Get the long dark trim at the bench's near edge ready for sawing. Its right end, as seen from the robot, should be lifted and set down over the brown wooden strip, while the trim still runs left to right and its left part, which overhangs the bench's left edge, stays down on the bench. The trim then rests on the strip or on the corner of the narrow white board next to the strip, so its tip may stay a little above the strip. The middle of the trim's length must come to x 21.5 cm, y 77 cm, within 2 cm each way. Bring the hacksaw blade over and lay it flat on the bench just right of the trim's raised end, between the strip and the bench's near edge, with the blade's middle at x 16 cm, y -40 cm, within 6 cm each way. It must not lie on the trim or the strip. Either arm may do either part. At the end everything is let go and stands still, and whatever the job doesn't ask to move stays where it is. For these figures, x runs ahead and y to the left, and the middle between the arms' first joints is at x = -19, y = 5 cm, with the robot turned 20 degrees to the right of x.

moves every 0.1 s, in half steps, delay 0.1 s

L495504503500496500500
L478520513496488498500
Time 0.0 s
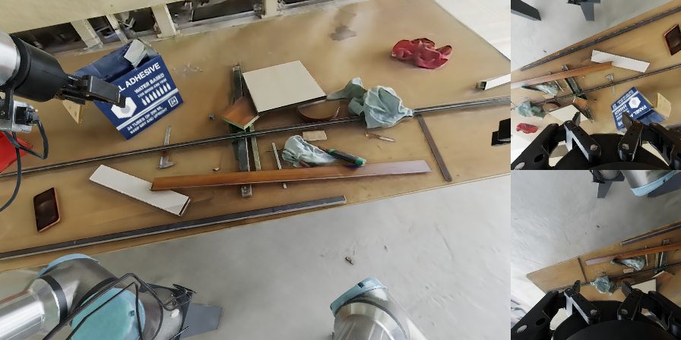C558 R597583309509589545402499521088 L416578345509586550402499518087

L452542524491472496500
L416572539485454495500
L374602547480436491500
L333634548477418488500
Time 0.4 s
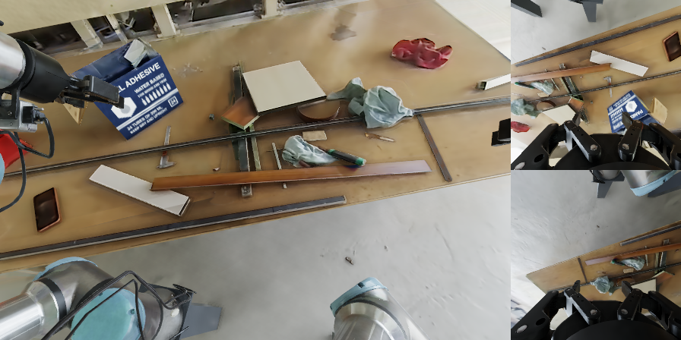C558 R597583309509589545402499521088 L411582347505588548400501508087

L290662539472402484500
L326634525478420487500
L299652503476410484500
L274670476475402482500
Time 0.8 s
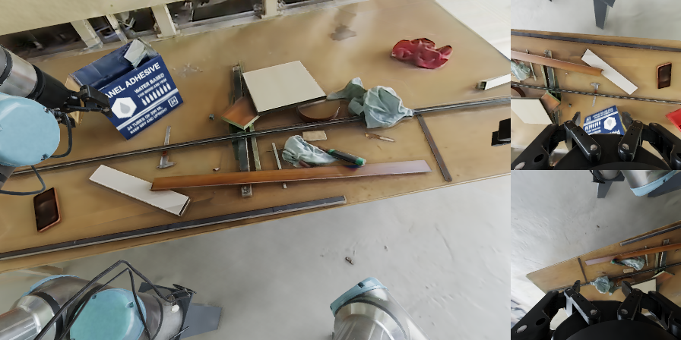C558 R597583309509589545402499521088 L390598353494592538404505473087

L316638472481420483500
L289662442480408482500
L344620449485432486500
L315646417483416482500
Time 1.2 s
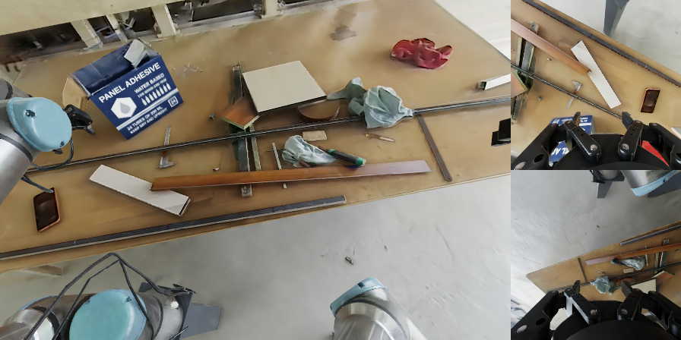C558 R597583309509589545402499521088 L366617350489596527420507440087

L297668379481404479500
L334640394485420483500
L325656360483410480500
L333664334485406479500
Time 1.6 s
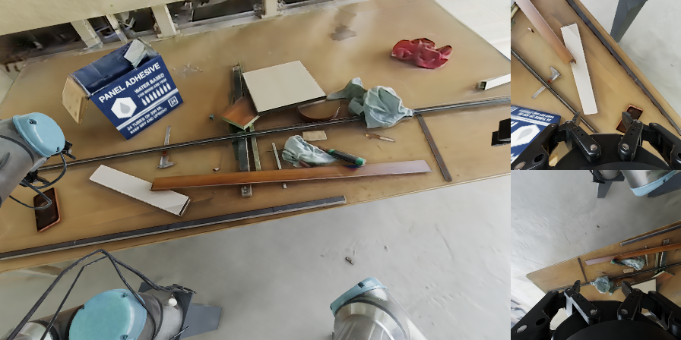C558 R597583309509589545402499521088 L344634339489598515447507416087

L371630362487424482500
L377636340487420482500
L393632333489422481500
L408628329489424481500
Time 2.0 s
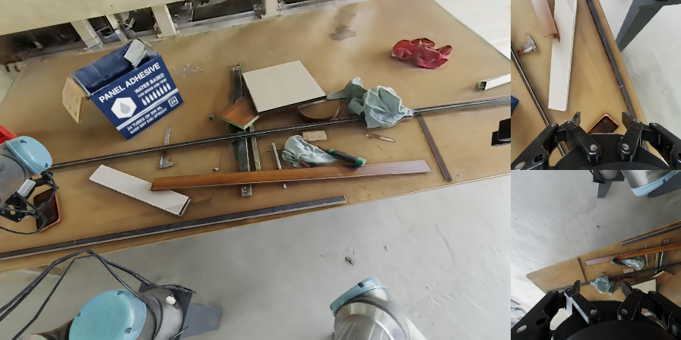C558 R597583309509589545402499521088 L327651321493600506479505402087

L425616342490430483500
L449588375493446488500
L468558414495464491500
L484534449497480495500
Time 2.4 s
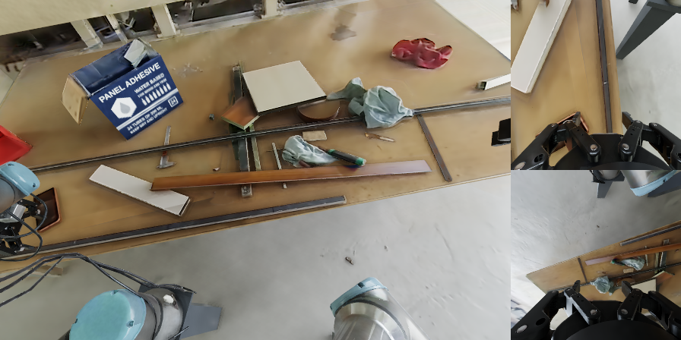C558 R597583309509589545402499521088 L317665302499600501508501400087

L491518473499490498500
L497510488
L499506494
L499502498
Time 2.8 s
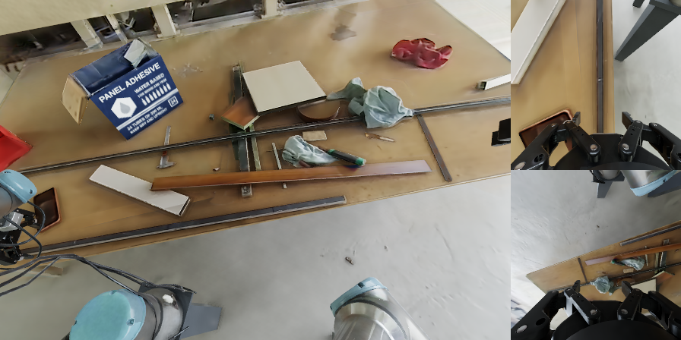C558 R597583309509589545402499521088 L316668298500600500514500401087

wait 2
R504500502
R514498512498500501500
R531498525495498503500
R553496545490498503500
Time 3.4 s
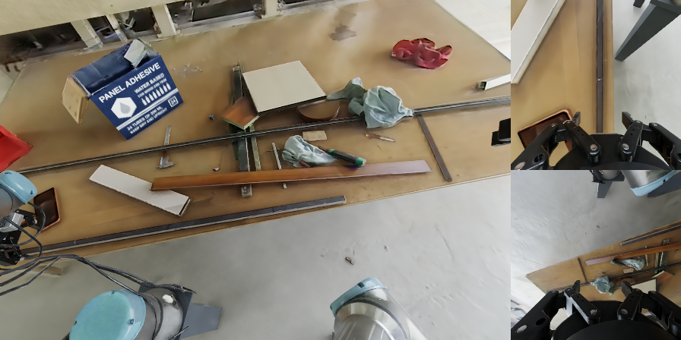C558 R598583309509589545402499521088 L315668298500600500514500401087

R574500565489496504500
R596508587484494505500
R613520612481494507500
R629538635478492506500
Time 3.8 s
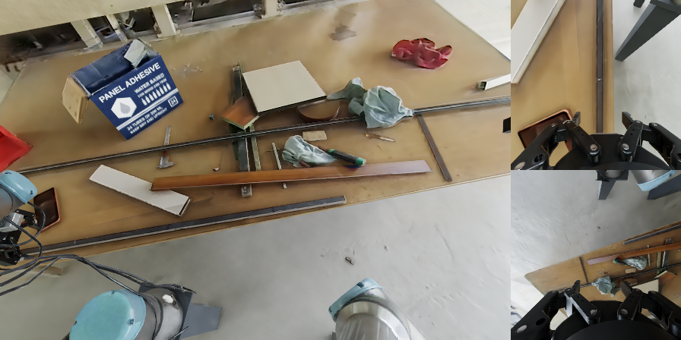C558 R606583316506591541402498520088 L315668298500600500514500401087

R639562659475492505500
R643588680473490505500
R641618698473490505500
R608602657479492503500
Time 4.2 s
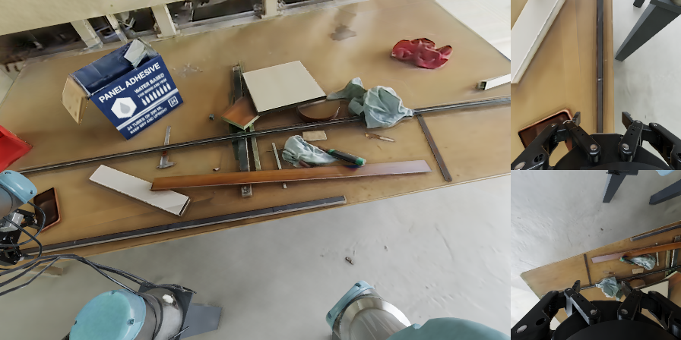C558 R622589334503595531401497516088 L315668298500600500514500401087

R598626665478492502500
R591650672476490503500
R587684688473490502500
R566652649479492501500
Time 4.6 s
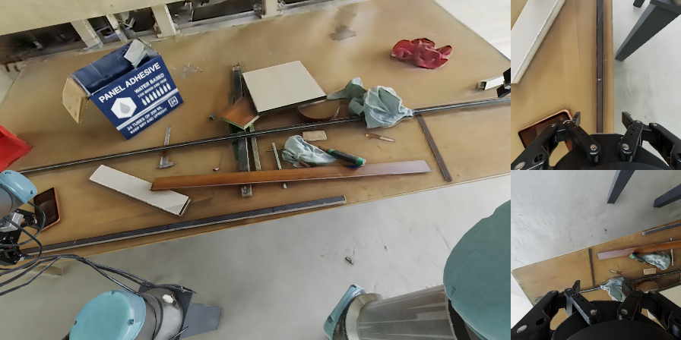C558 R635604354500598522401497513088 L315668298500600500514500401087

R556674653479492501500
R543690651478490499500
R537712655478490499500
R523672621483492499500
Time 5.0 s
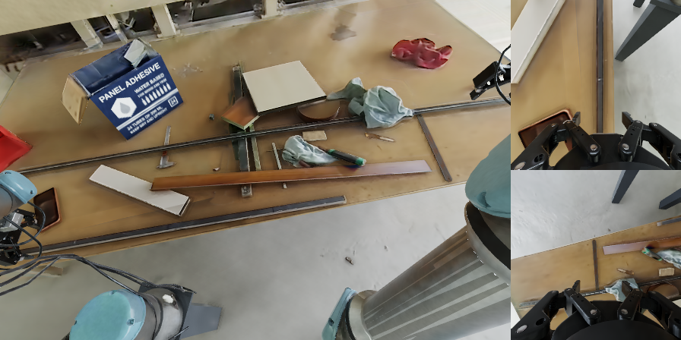C558 R643625373499599513400498509088 L315668298500600500514500401087

R516678614483492499500
R507672601485492498500
R501668592485492498500
R499652580487494498500
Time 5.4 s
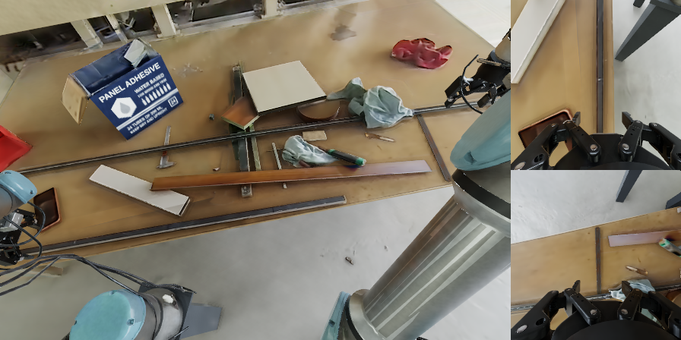C558 R645647388499600505400499506088 L315668298500600500514500401087

R496618560490496499500
R497580539493498500500
R497546523
R498524513
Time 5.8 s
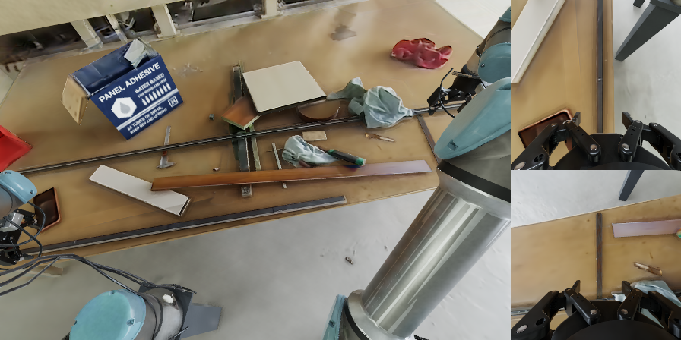C558 R645662395500600500400500504088 L315668298500600500514500401087

R500512507
R499506503
R500504500
hold
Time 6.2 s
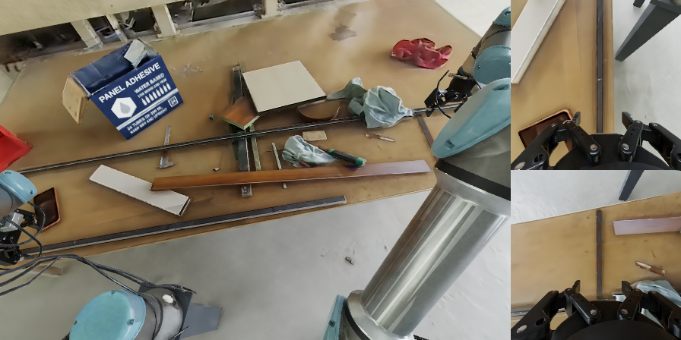C558 R645664397500600500400500504088 L315668298500600500514500401087

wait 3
R499502498 L500502500
R500504496 L500504500
R499510491502500499493 L500506500500500500495
R500514484502500499493 L500510500500500500495
R498518478502500499485 L502514499499500498489
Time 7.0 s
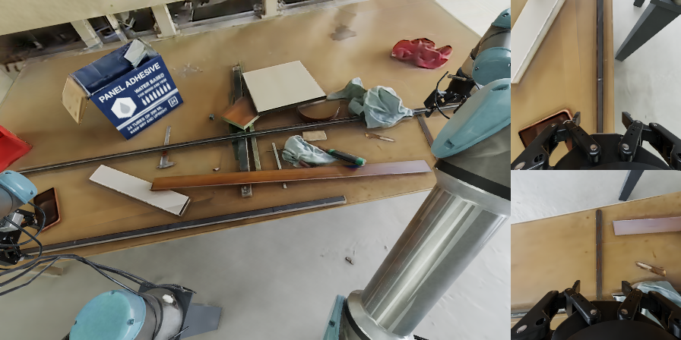C558 R645665396500600499400500504088 L315668298500600500514500401087

R500520472502498499485 L502516499499500498489
R500524469500498500483 L502520499499500498486
R499526468500498500485 L500522500500500500487
R498528466500500500483 L500524500500500500485
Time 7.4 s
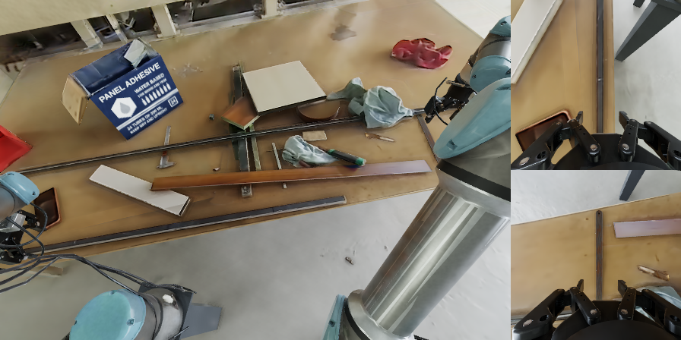C558 R644668393500600500400500503074 L315670298500600500514500401077

R498528466500500500485 L500524500500500500486
R498528466502500499483 L500526500500500500485
R498526466502500499485 L500526500500500500486
R500520472502500499490 L500520500500500500492
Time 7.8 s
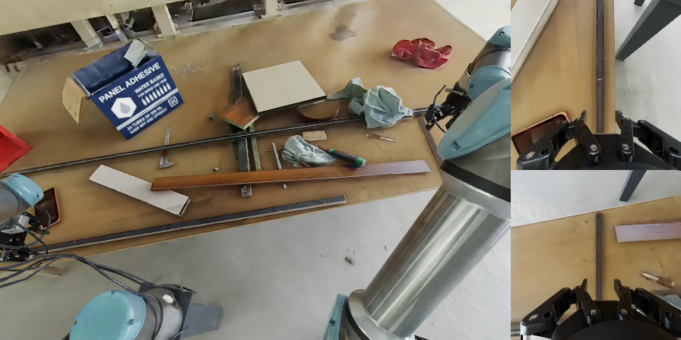C558 R644672389500600499400500503059 L315673298500600500514500401063

R501518474500500500485 L502520499500500500488
R500518477500500500491 L502520499500500500493
R501516478500500500492 L502520499500500500495
R499516479500500500486 L500520500500500500491
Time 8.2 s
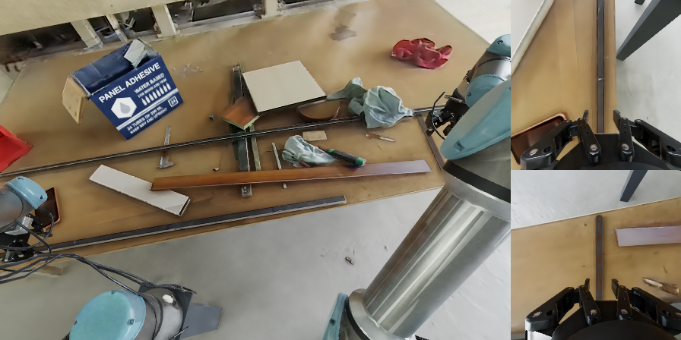C558 R644675386500600500400500503048 L316675298500600500514500401054

R500514481502500499491 L500518500500500500495
R500514481502500499493 L500518500
R501512483502500499493 L500518500
R501512486502500499495 L500516500
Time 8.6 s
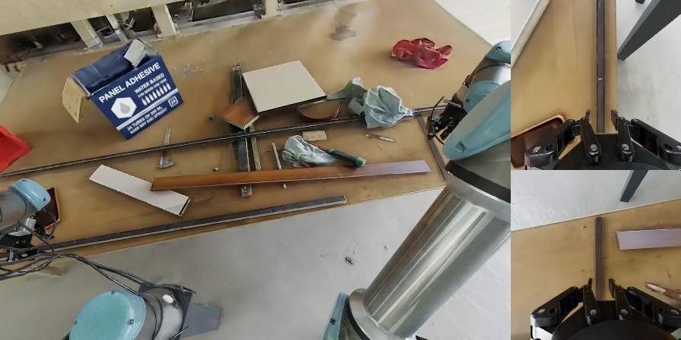C558 R644678383500600500400500504038 L316677298500600500514500401047

R501512490 L500514500
R500510493 L500514500
R500510493 L500512500
R501508495 L500512500
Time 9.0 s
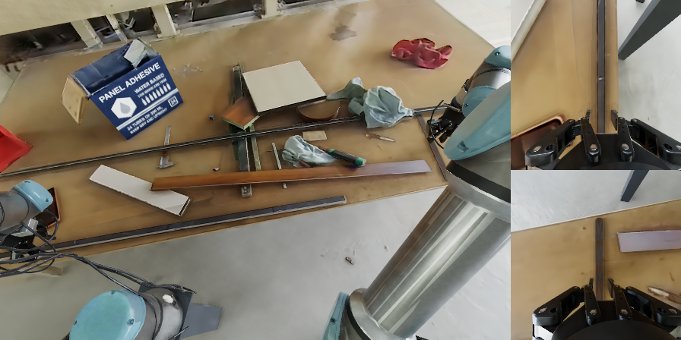C558 R644680382500600500400500504034 L315679298500600500514500401046

R501508495 L500510500
R501506495 L500508500
R501506497 L502508499499500498495
R501506497 L502506499499500498495
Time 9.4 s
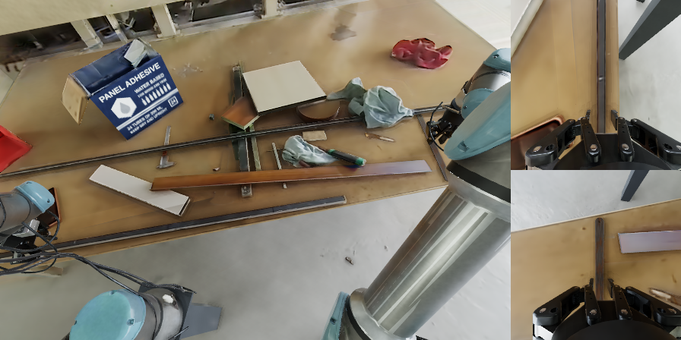C558 R644681381500600500400500504033 L315680298500600500514500401046

R502506499 L502506499499500498495
R502508499 L500506500
R502510499 L500506500
R501510497 L500506500
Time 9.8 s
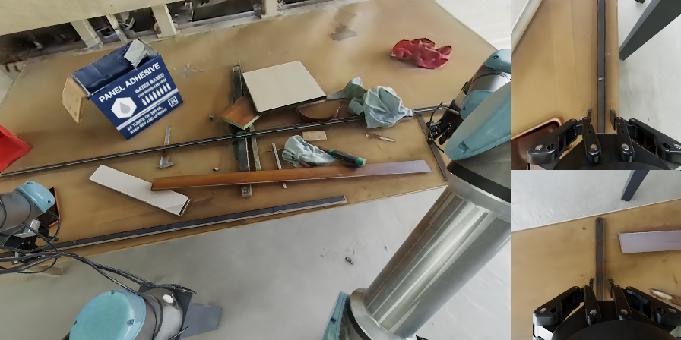C558 R644681381500600500400500504033 L316681298500600500514500401042

R499510498 L498504501
R499510498 L498504501
R499508498
R500508500 L500504500
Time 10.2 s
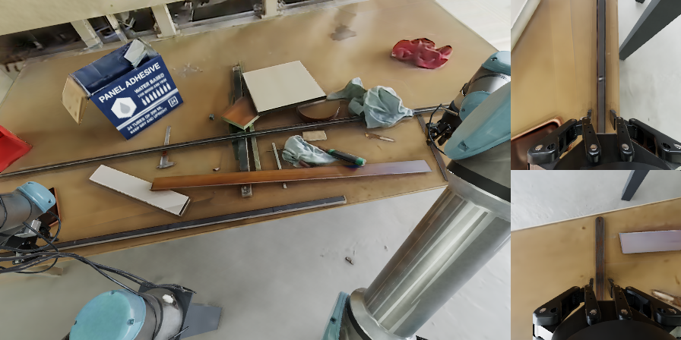C558 R644682381500600500400500504033 L316681298500600500514500401042

R500508500
R500508500 L500504500
R500508500
R500506500
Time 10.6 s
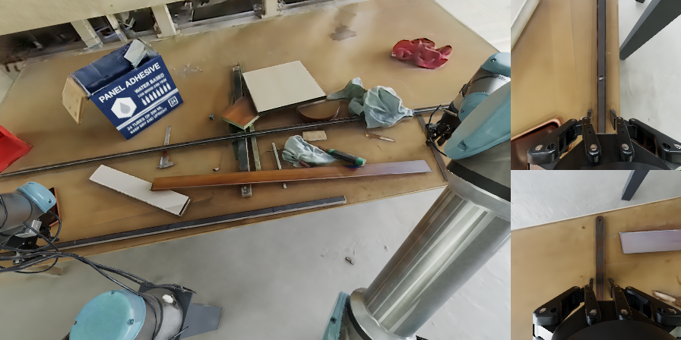C558 R644683381500600500400500504033 L316682298500600500514500401042

R499504498
hold
hold
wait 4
R503498501500498500467 L500500500500500500460
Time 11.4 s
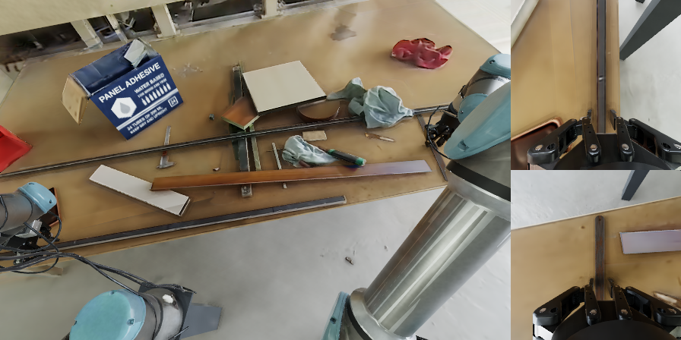C558 R643684381500600500400500504033 L316682298500600500514500401042

R503498501500500500467 L500500500500500500460
R503498501500500500467 L500500500500500500460
hold
R501498502500500500478 L500500500500500500471
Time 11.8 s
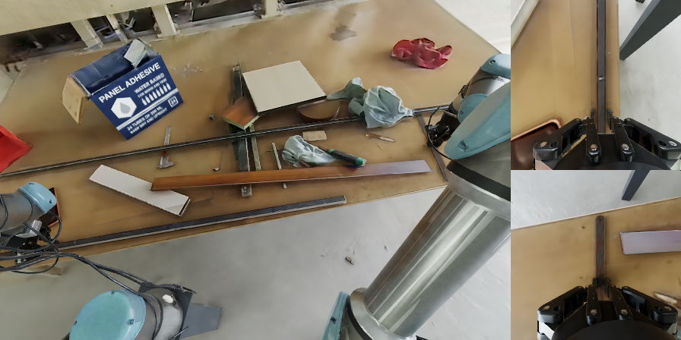C558 R644684381500600500400500503021 L316682298500600500514500401024

R501500502500500500481 L500500500500500500480
R501498497500500500481 L500500500500500500480
R499496491500500500481 L500500500500500500480
R499496482
R497494472
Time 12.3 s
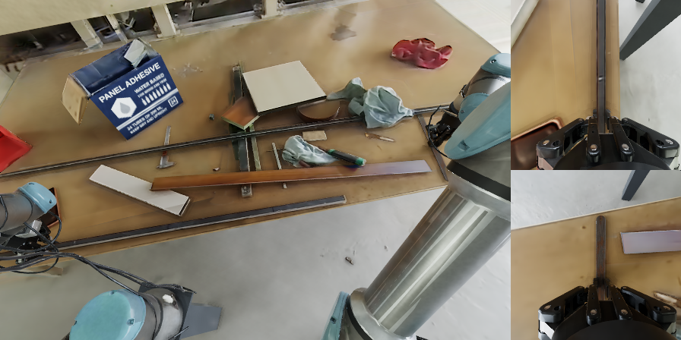C558 R644684381500600500400500503019 L316682298500600500514500401020

R498490466
R498488462
R497482464
R498476469
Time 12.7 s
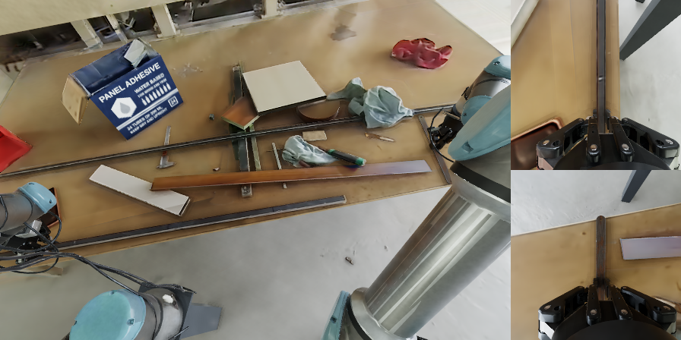C558 R644683377500600500400500503019 L316682298500600500514500401020

R497476476
R499468482 L500492500
R498462485 L500486500501500497490
R498466489 L500484500
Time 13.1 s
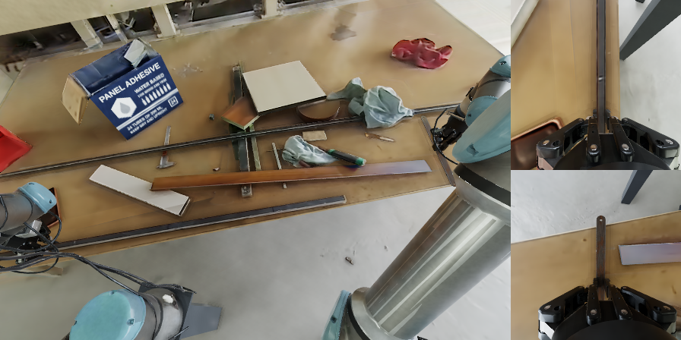C558 R644680374500600500400500503019 L316682298501600500514500401020

R498464492 L499478503
R498460492 L499474503502500496490
R499466494 L499476503
R500460496 L498474501502500496490
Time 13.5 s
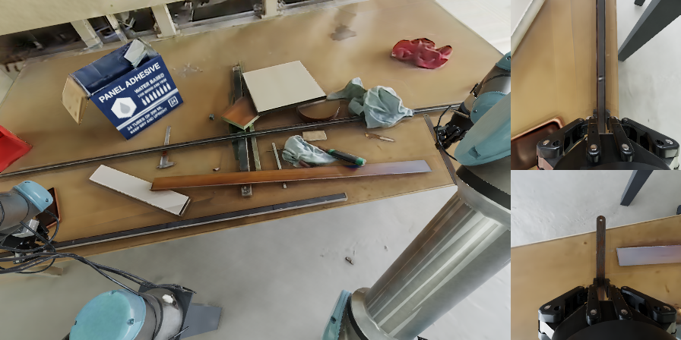C558 R644676373500600500400500503019 L316680297502600500514499401020

R501458497 L498472501501500495490
R499464498 L498476501
R499472498 L498480501
R499482498 L498486504
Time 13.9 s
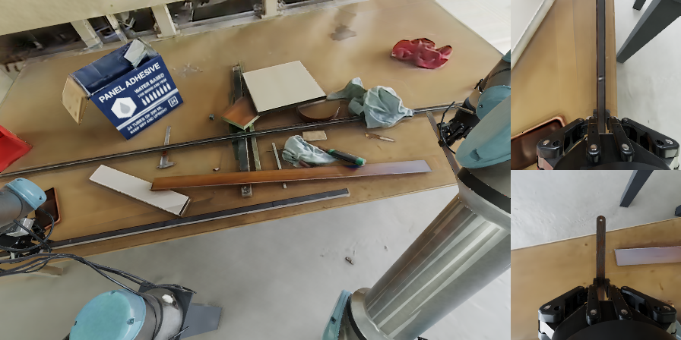C558 R643672373500600500400500503019 L316677297504600500514500401020

R500488500 L498492504
R500492500 L498494504
R500494500 L498496501
L498496501
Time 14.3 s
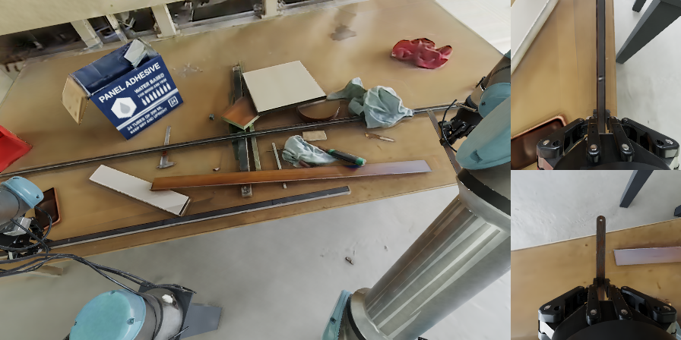C558 R643670373500600500400500503019 L316676298505600500514500401020

hold
hold
hold
hold
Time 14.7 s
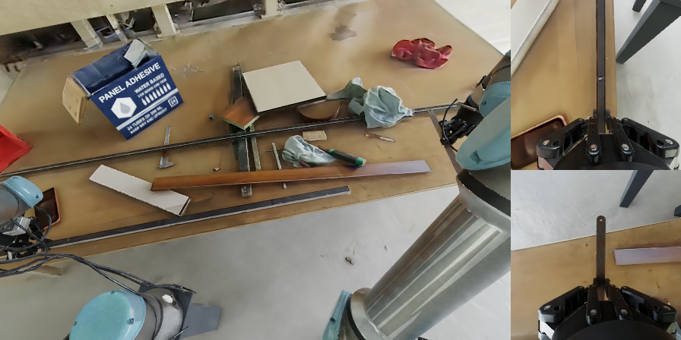C558 R643669373500600500400500503019 L316676298505600501514500401020

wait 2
R497504499
R493502497500506500490
R484502493498514501490
R474500488498524501490
R462496483500534500490
R452496478500542500490
R443494471500552500490
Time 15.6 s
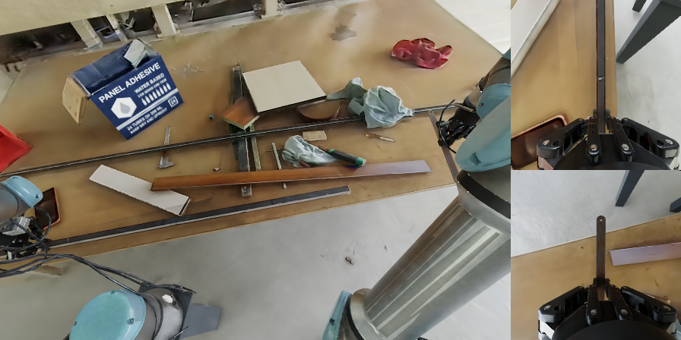C558 R641670372500600500400500510019 L316676298505600501514500401020

R434494467500560500490
R428494461500566500490
R421496457500572500490
R416496452500576500490
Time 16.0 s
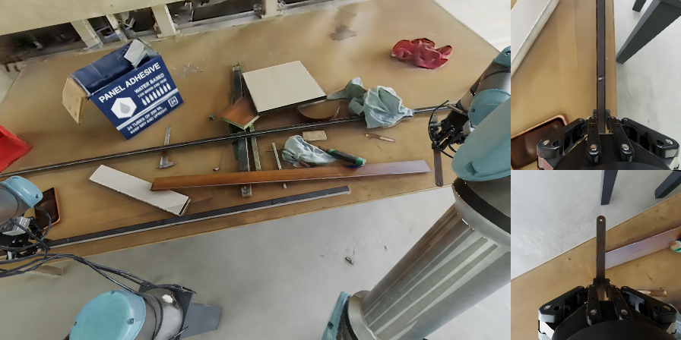C558 R633669367500600500406500535019 L316676298505600501514500401020

R413498447500580500490
R412498446500582500490
R410500442500582500490
R411502441500582500490
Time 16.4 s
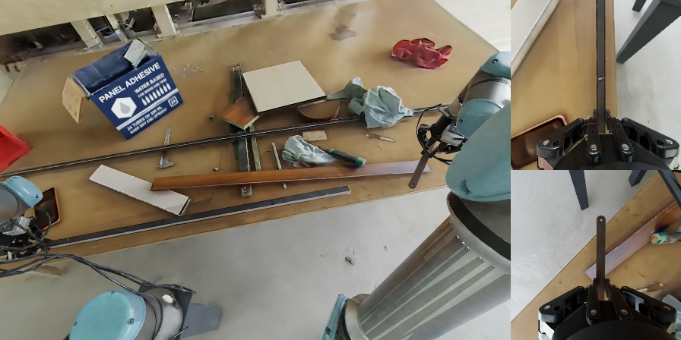C558 R623669361500600500423500563019 L316676298505600501514500401020

R413502440500582500490
R416504441500578500490
R421504442500576500490
R425504445500570500490
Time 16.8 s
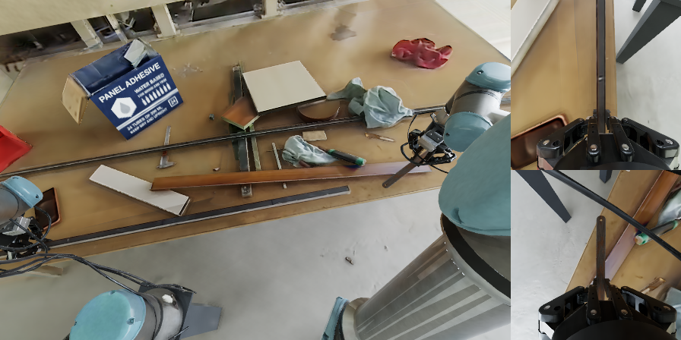C558 R613669354500600500448500585019 L316676298505600501514500401020

R433504449500564500490
R440504454500556500490
R450504460500548500490
R460504468500538500490
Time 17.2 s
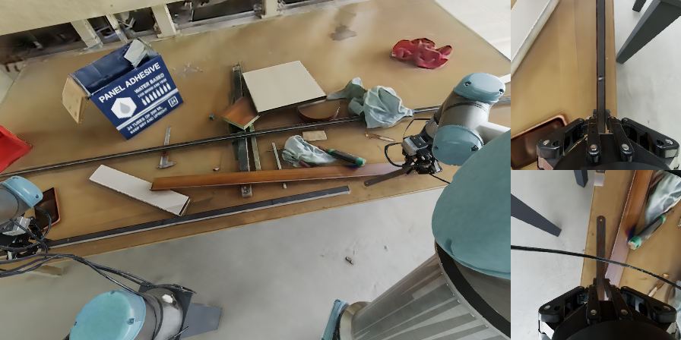C558 R606670349500600500471500596019 L316676298505600501514500401020

R471502475500528500490
R482502485500518500490
R488500491500510500490
R493500497
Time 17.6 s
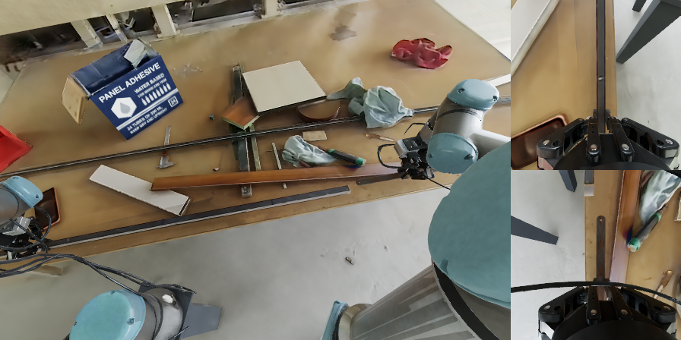C558 R601670345500600500486500599020 L316676298505600501514500401020

hold
hold
R497500499 L498500501
R495502499 L496500505
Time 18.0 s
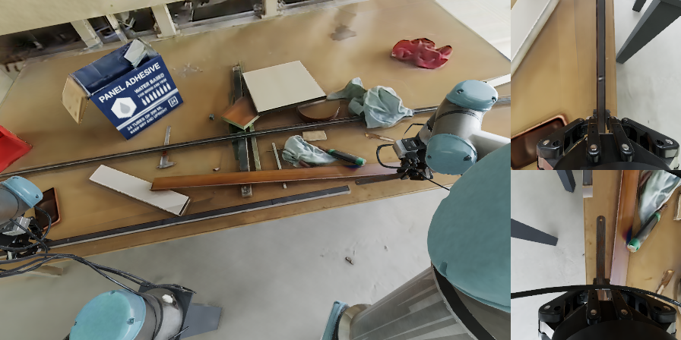C558 R600670344500600500488500599020 L316676298505600501514500401020

R489506497 L492500510500498500490
R485510495 L485500514
R477516493 L481500518
R473520490 L477500523500496500490
R468524489 L474502527
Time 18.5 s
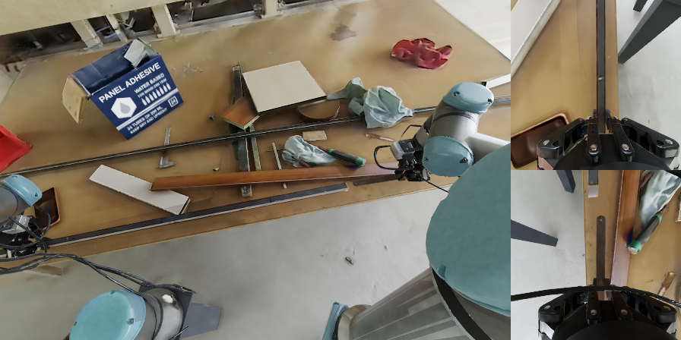C558 R599672344500600500488500599019 L314676299505600501515500401020

R468524489 L471502529500494500490
R473520490 L477502523
R474520492 L478500522
R476518491 L480500521
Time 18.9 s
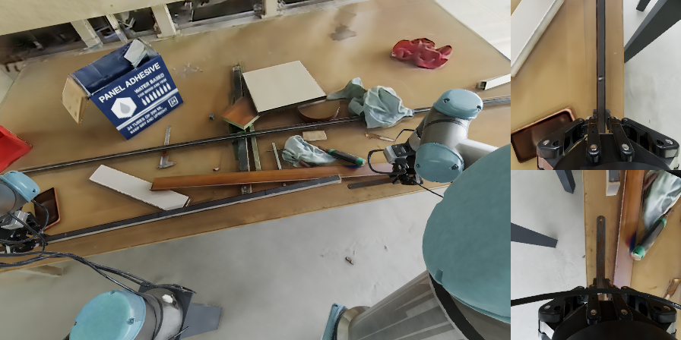C558 R595674343500600500488500599019 L311676302505600501517500401020

R477518493 L482500520
R477518493 L482500520
R479518492 L482500520500498500490
R480518493 L483500519
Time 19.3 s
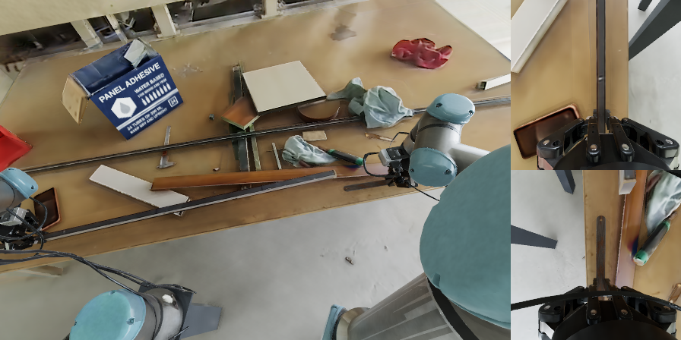C558 R592676342500600500488500599020 L309676304505600501518500402020

R483516494 L484500516
R484516493 L488502514
R485514495 L488502512500498500490
R485514495 L490502511
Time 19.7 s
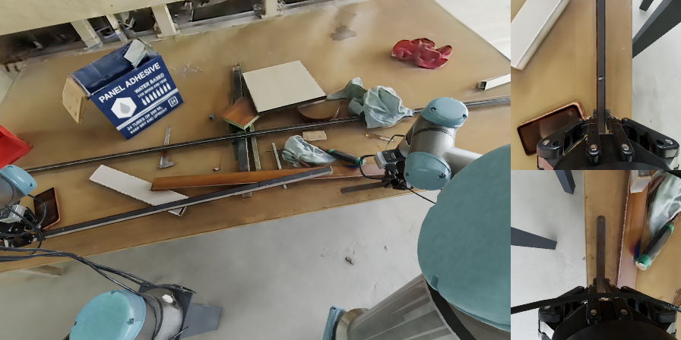C558 R590677341500600500488500599020 L307676306505600501518500402020

R488514496 L492502510
R488514496 L493502509
R491514496 L495504508
R492514498 L497504507499498503490
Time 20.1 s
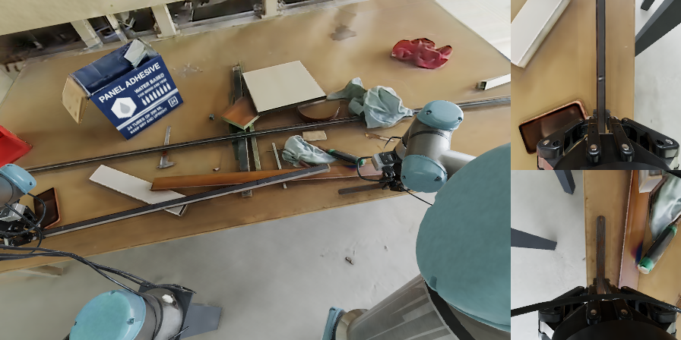C558 R588679341500600500488500599020 L306677307504600501519500402020

R493512497 L496504505
R495512499 L496504505
R496512498 L498506504
R496510498 L499506503
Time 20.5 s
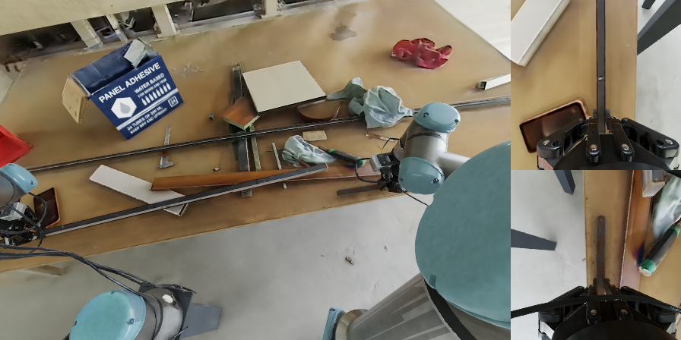C558 R587680340500600500488500599020 L305677308504600501519500402020

R496510498 L499506503
R497510499 L500506500
R499510498 L500506500
R499510498 L500506500
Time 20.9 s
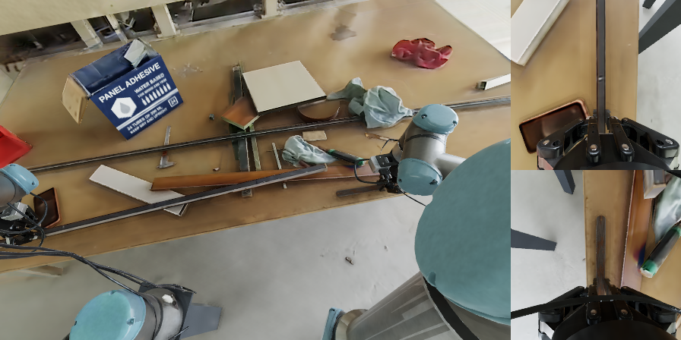C558 R587681340500600500488500599020 L305678308503600501520500402020

R499512498 L500506500
R500512500 L500506500
R500510500 L500504500
R500510500 L500504500
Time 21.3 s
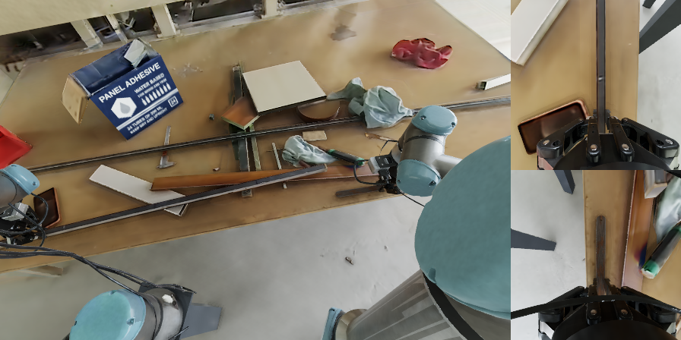C558 R587682340500600500488500599020 L305678308503600501520500402020

R500510500 L500504500499500503490
R500508500
R500506500
R499504498
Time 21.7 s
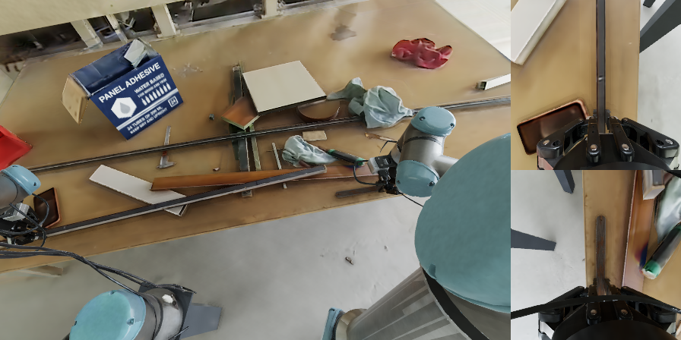C558 R587683340500600500488500599020 L305679308503600500520500402020

hold
hold
hold
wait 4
R501500502500500500515 L500498500500500500522
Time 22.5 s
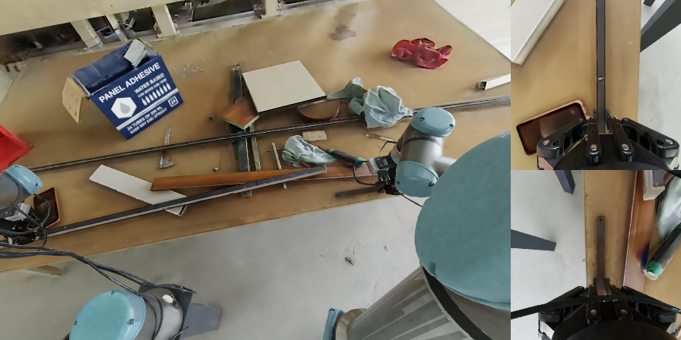C558 R587683340500600500488500599020 L305679308502600500520500402020

R501500502500500500515 L500498500500500500522
R501498502500500500515 L500498500500500500522
R501498502500500500515 L500498500500500500522
R501492502500500500516 L500494500500500500519
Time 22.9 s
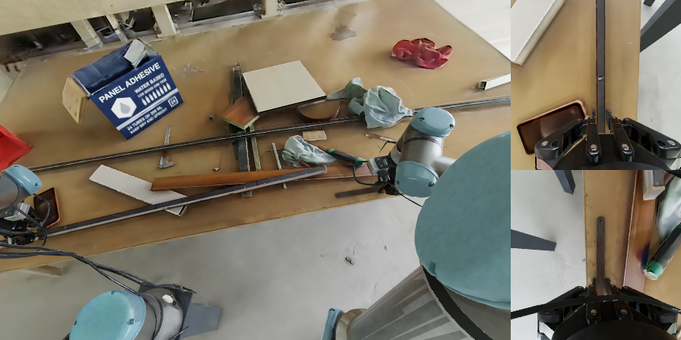C558 R587683340500600500488500599028 L305679308502600500520500402033

R501486502 L500488500
R500474500500500500509 L500478500500500500509
R501464502502500499509 L500468500500500500509
R500456500502500499519 L500462500500500500517
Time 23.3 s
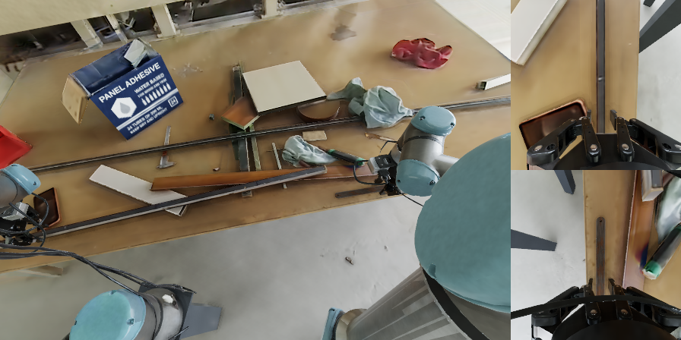C558 R587682340499600499488500599037 L305677308502600500520500402044

R500452500502500499518 L500456500500500500516
R500450500500500500527 L500454500500500500522
R501450502500500500525 L500452500500500500520
R501448502500500500529 L500452500500500500523
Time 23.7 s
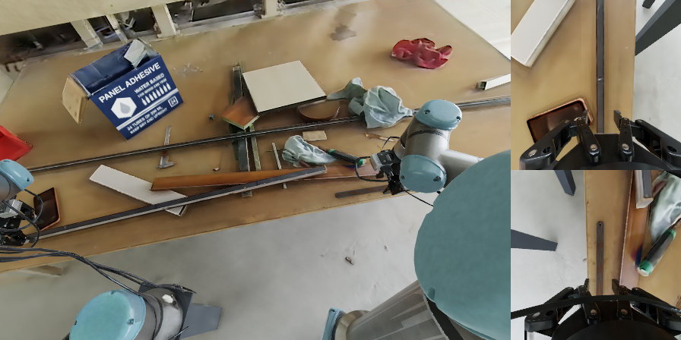C558 R587677340500600500488500599054 L305672308502600500520500402059

R501448502500500500526 L500452500500500500521
R500454500502500499523 L500458500500500500519
R500458500502500499520 L502462499500500500516
R500470500502500499511 L502474499499500498508
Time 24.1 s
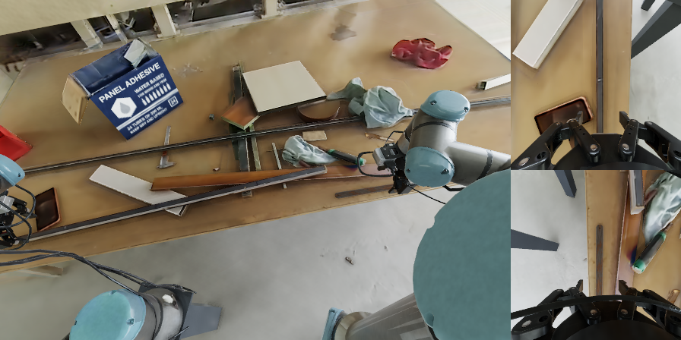C558 R587671340499600500488500599079 L305667308502600500520500402080

R500480500500500500507 L502484499499500498506
R500488500 L500492500
R501492502
R501496502
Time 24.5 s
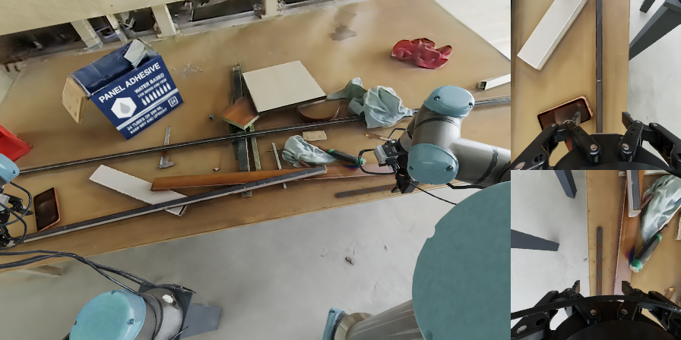C558 R587669340499600500488500599088 L305664308502600500520500402087

hold
hold
hold
hold
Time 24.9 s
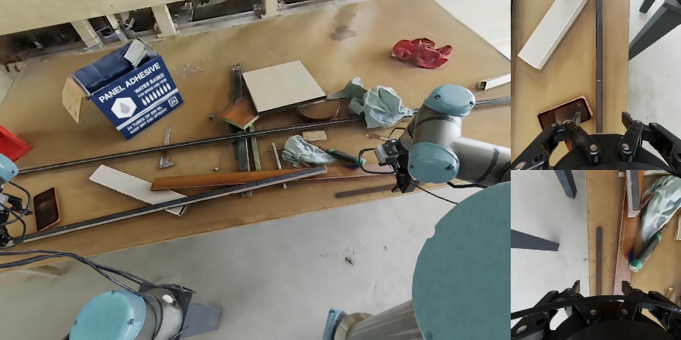C558 R587668340499600500488500599088 L305664308503600500520499402087

hold
hold
hold
hold
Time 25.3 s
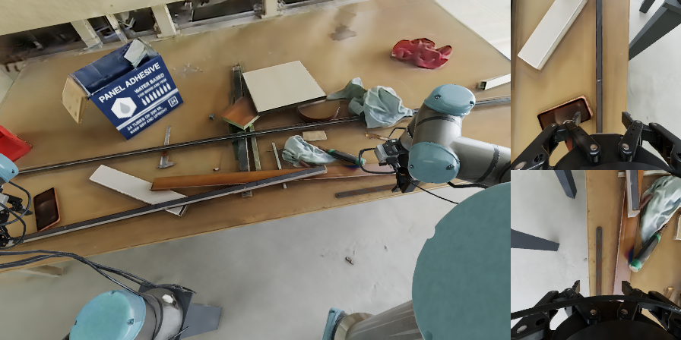C558 R587668340499600500488500599088 L305664308503600500520499402087

hold
hold
hold
hold
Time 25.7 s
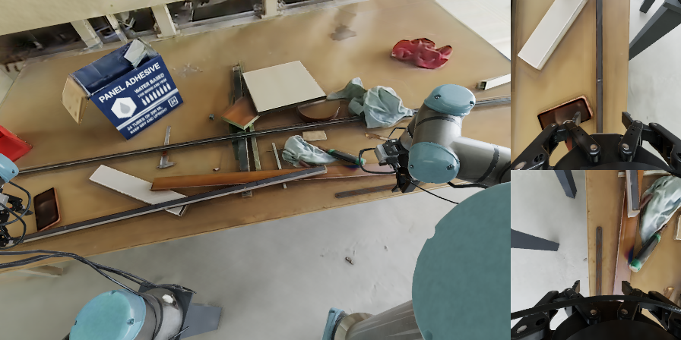C558 R587668340500600500488500599088 L305664308503600500520499402087

hold
hold
hold
hold
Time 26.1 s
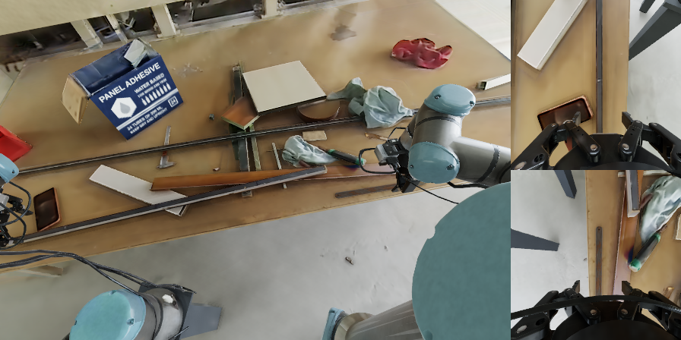C558 R587668340500600500488500599088 L305664308503600500520499402087

done
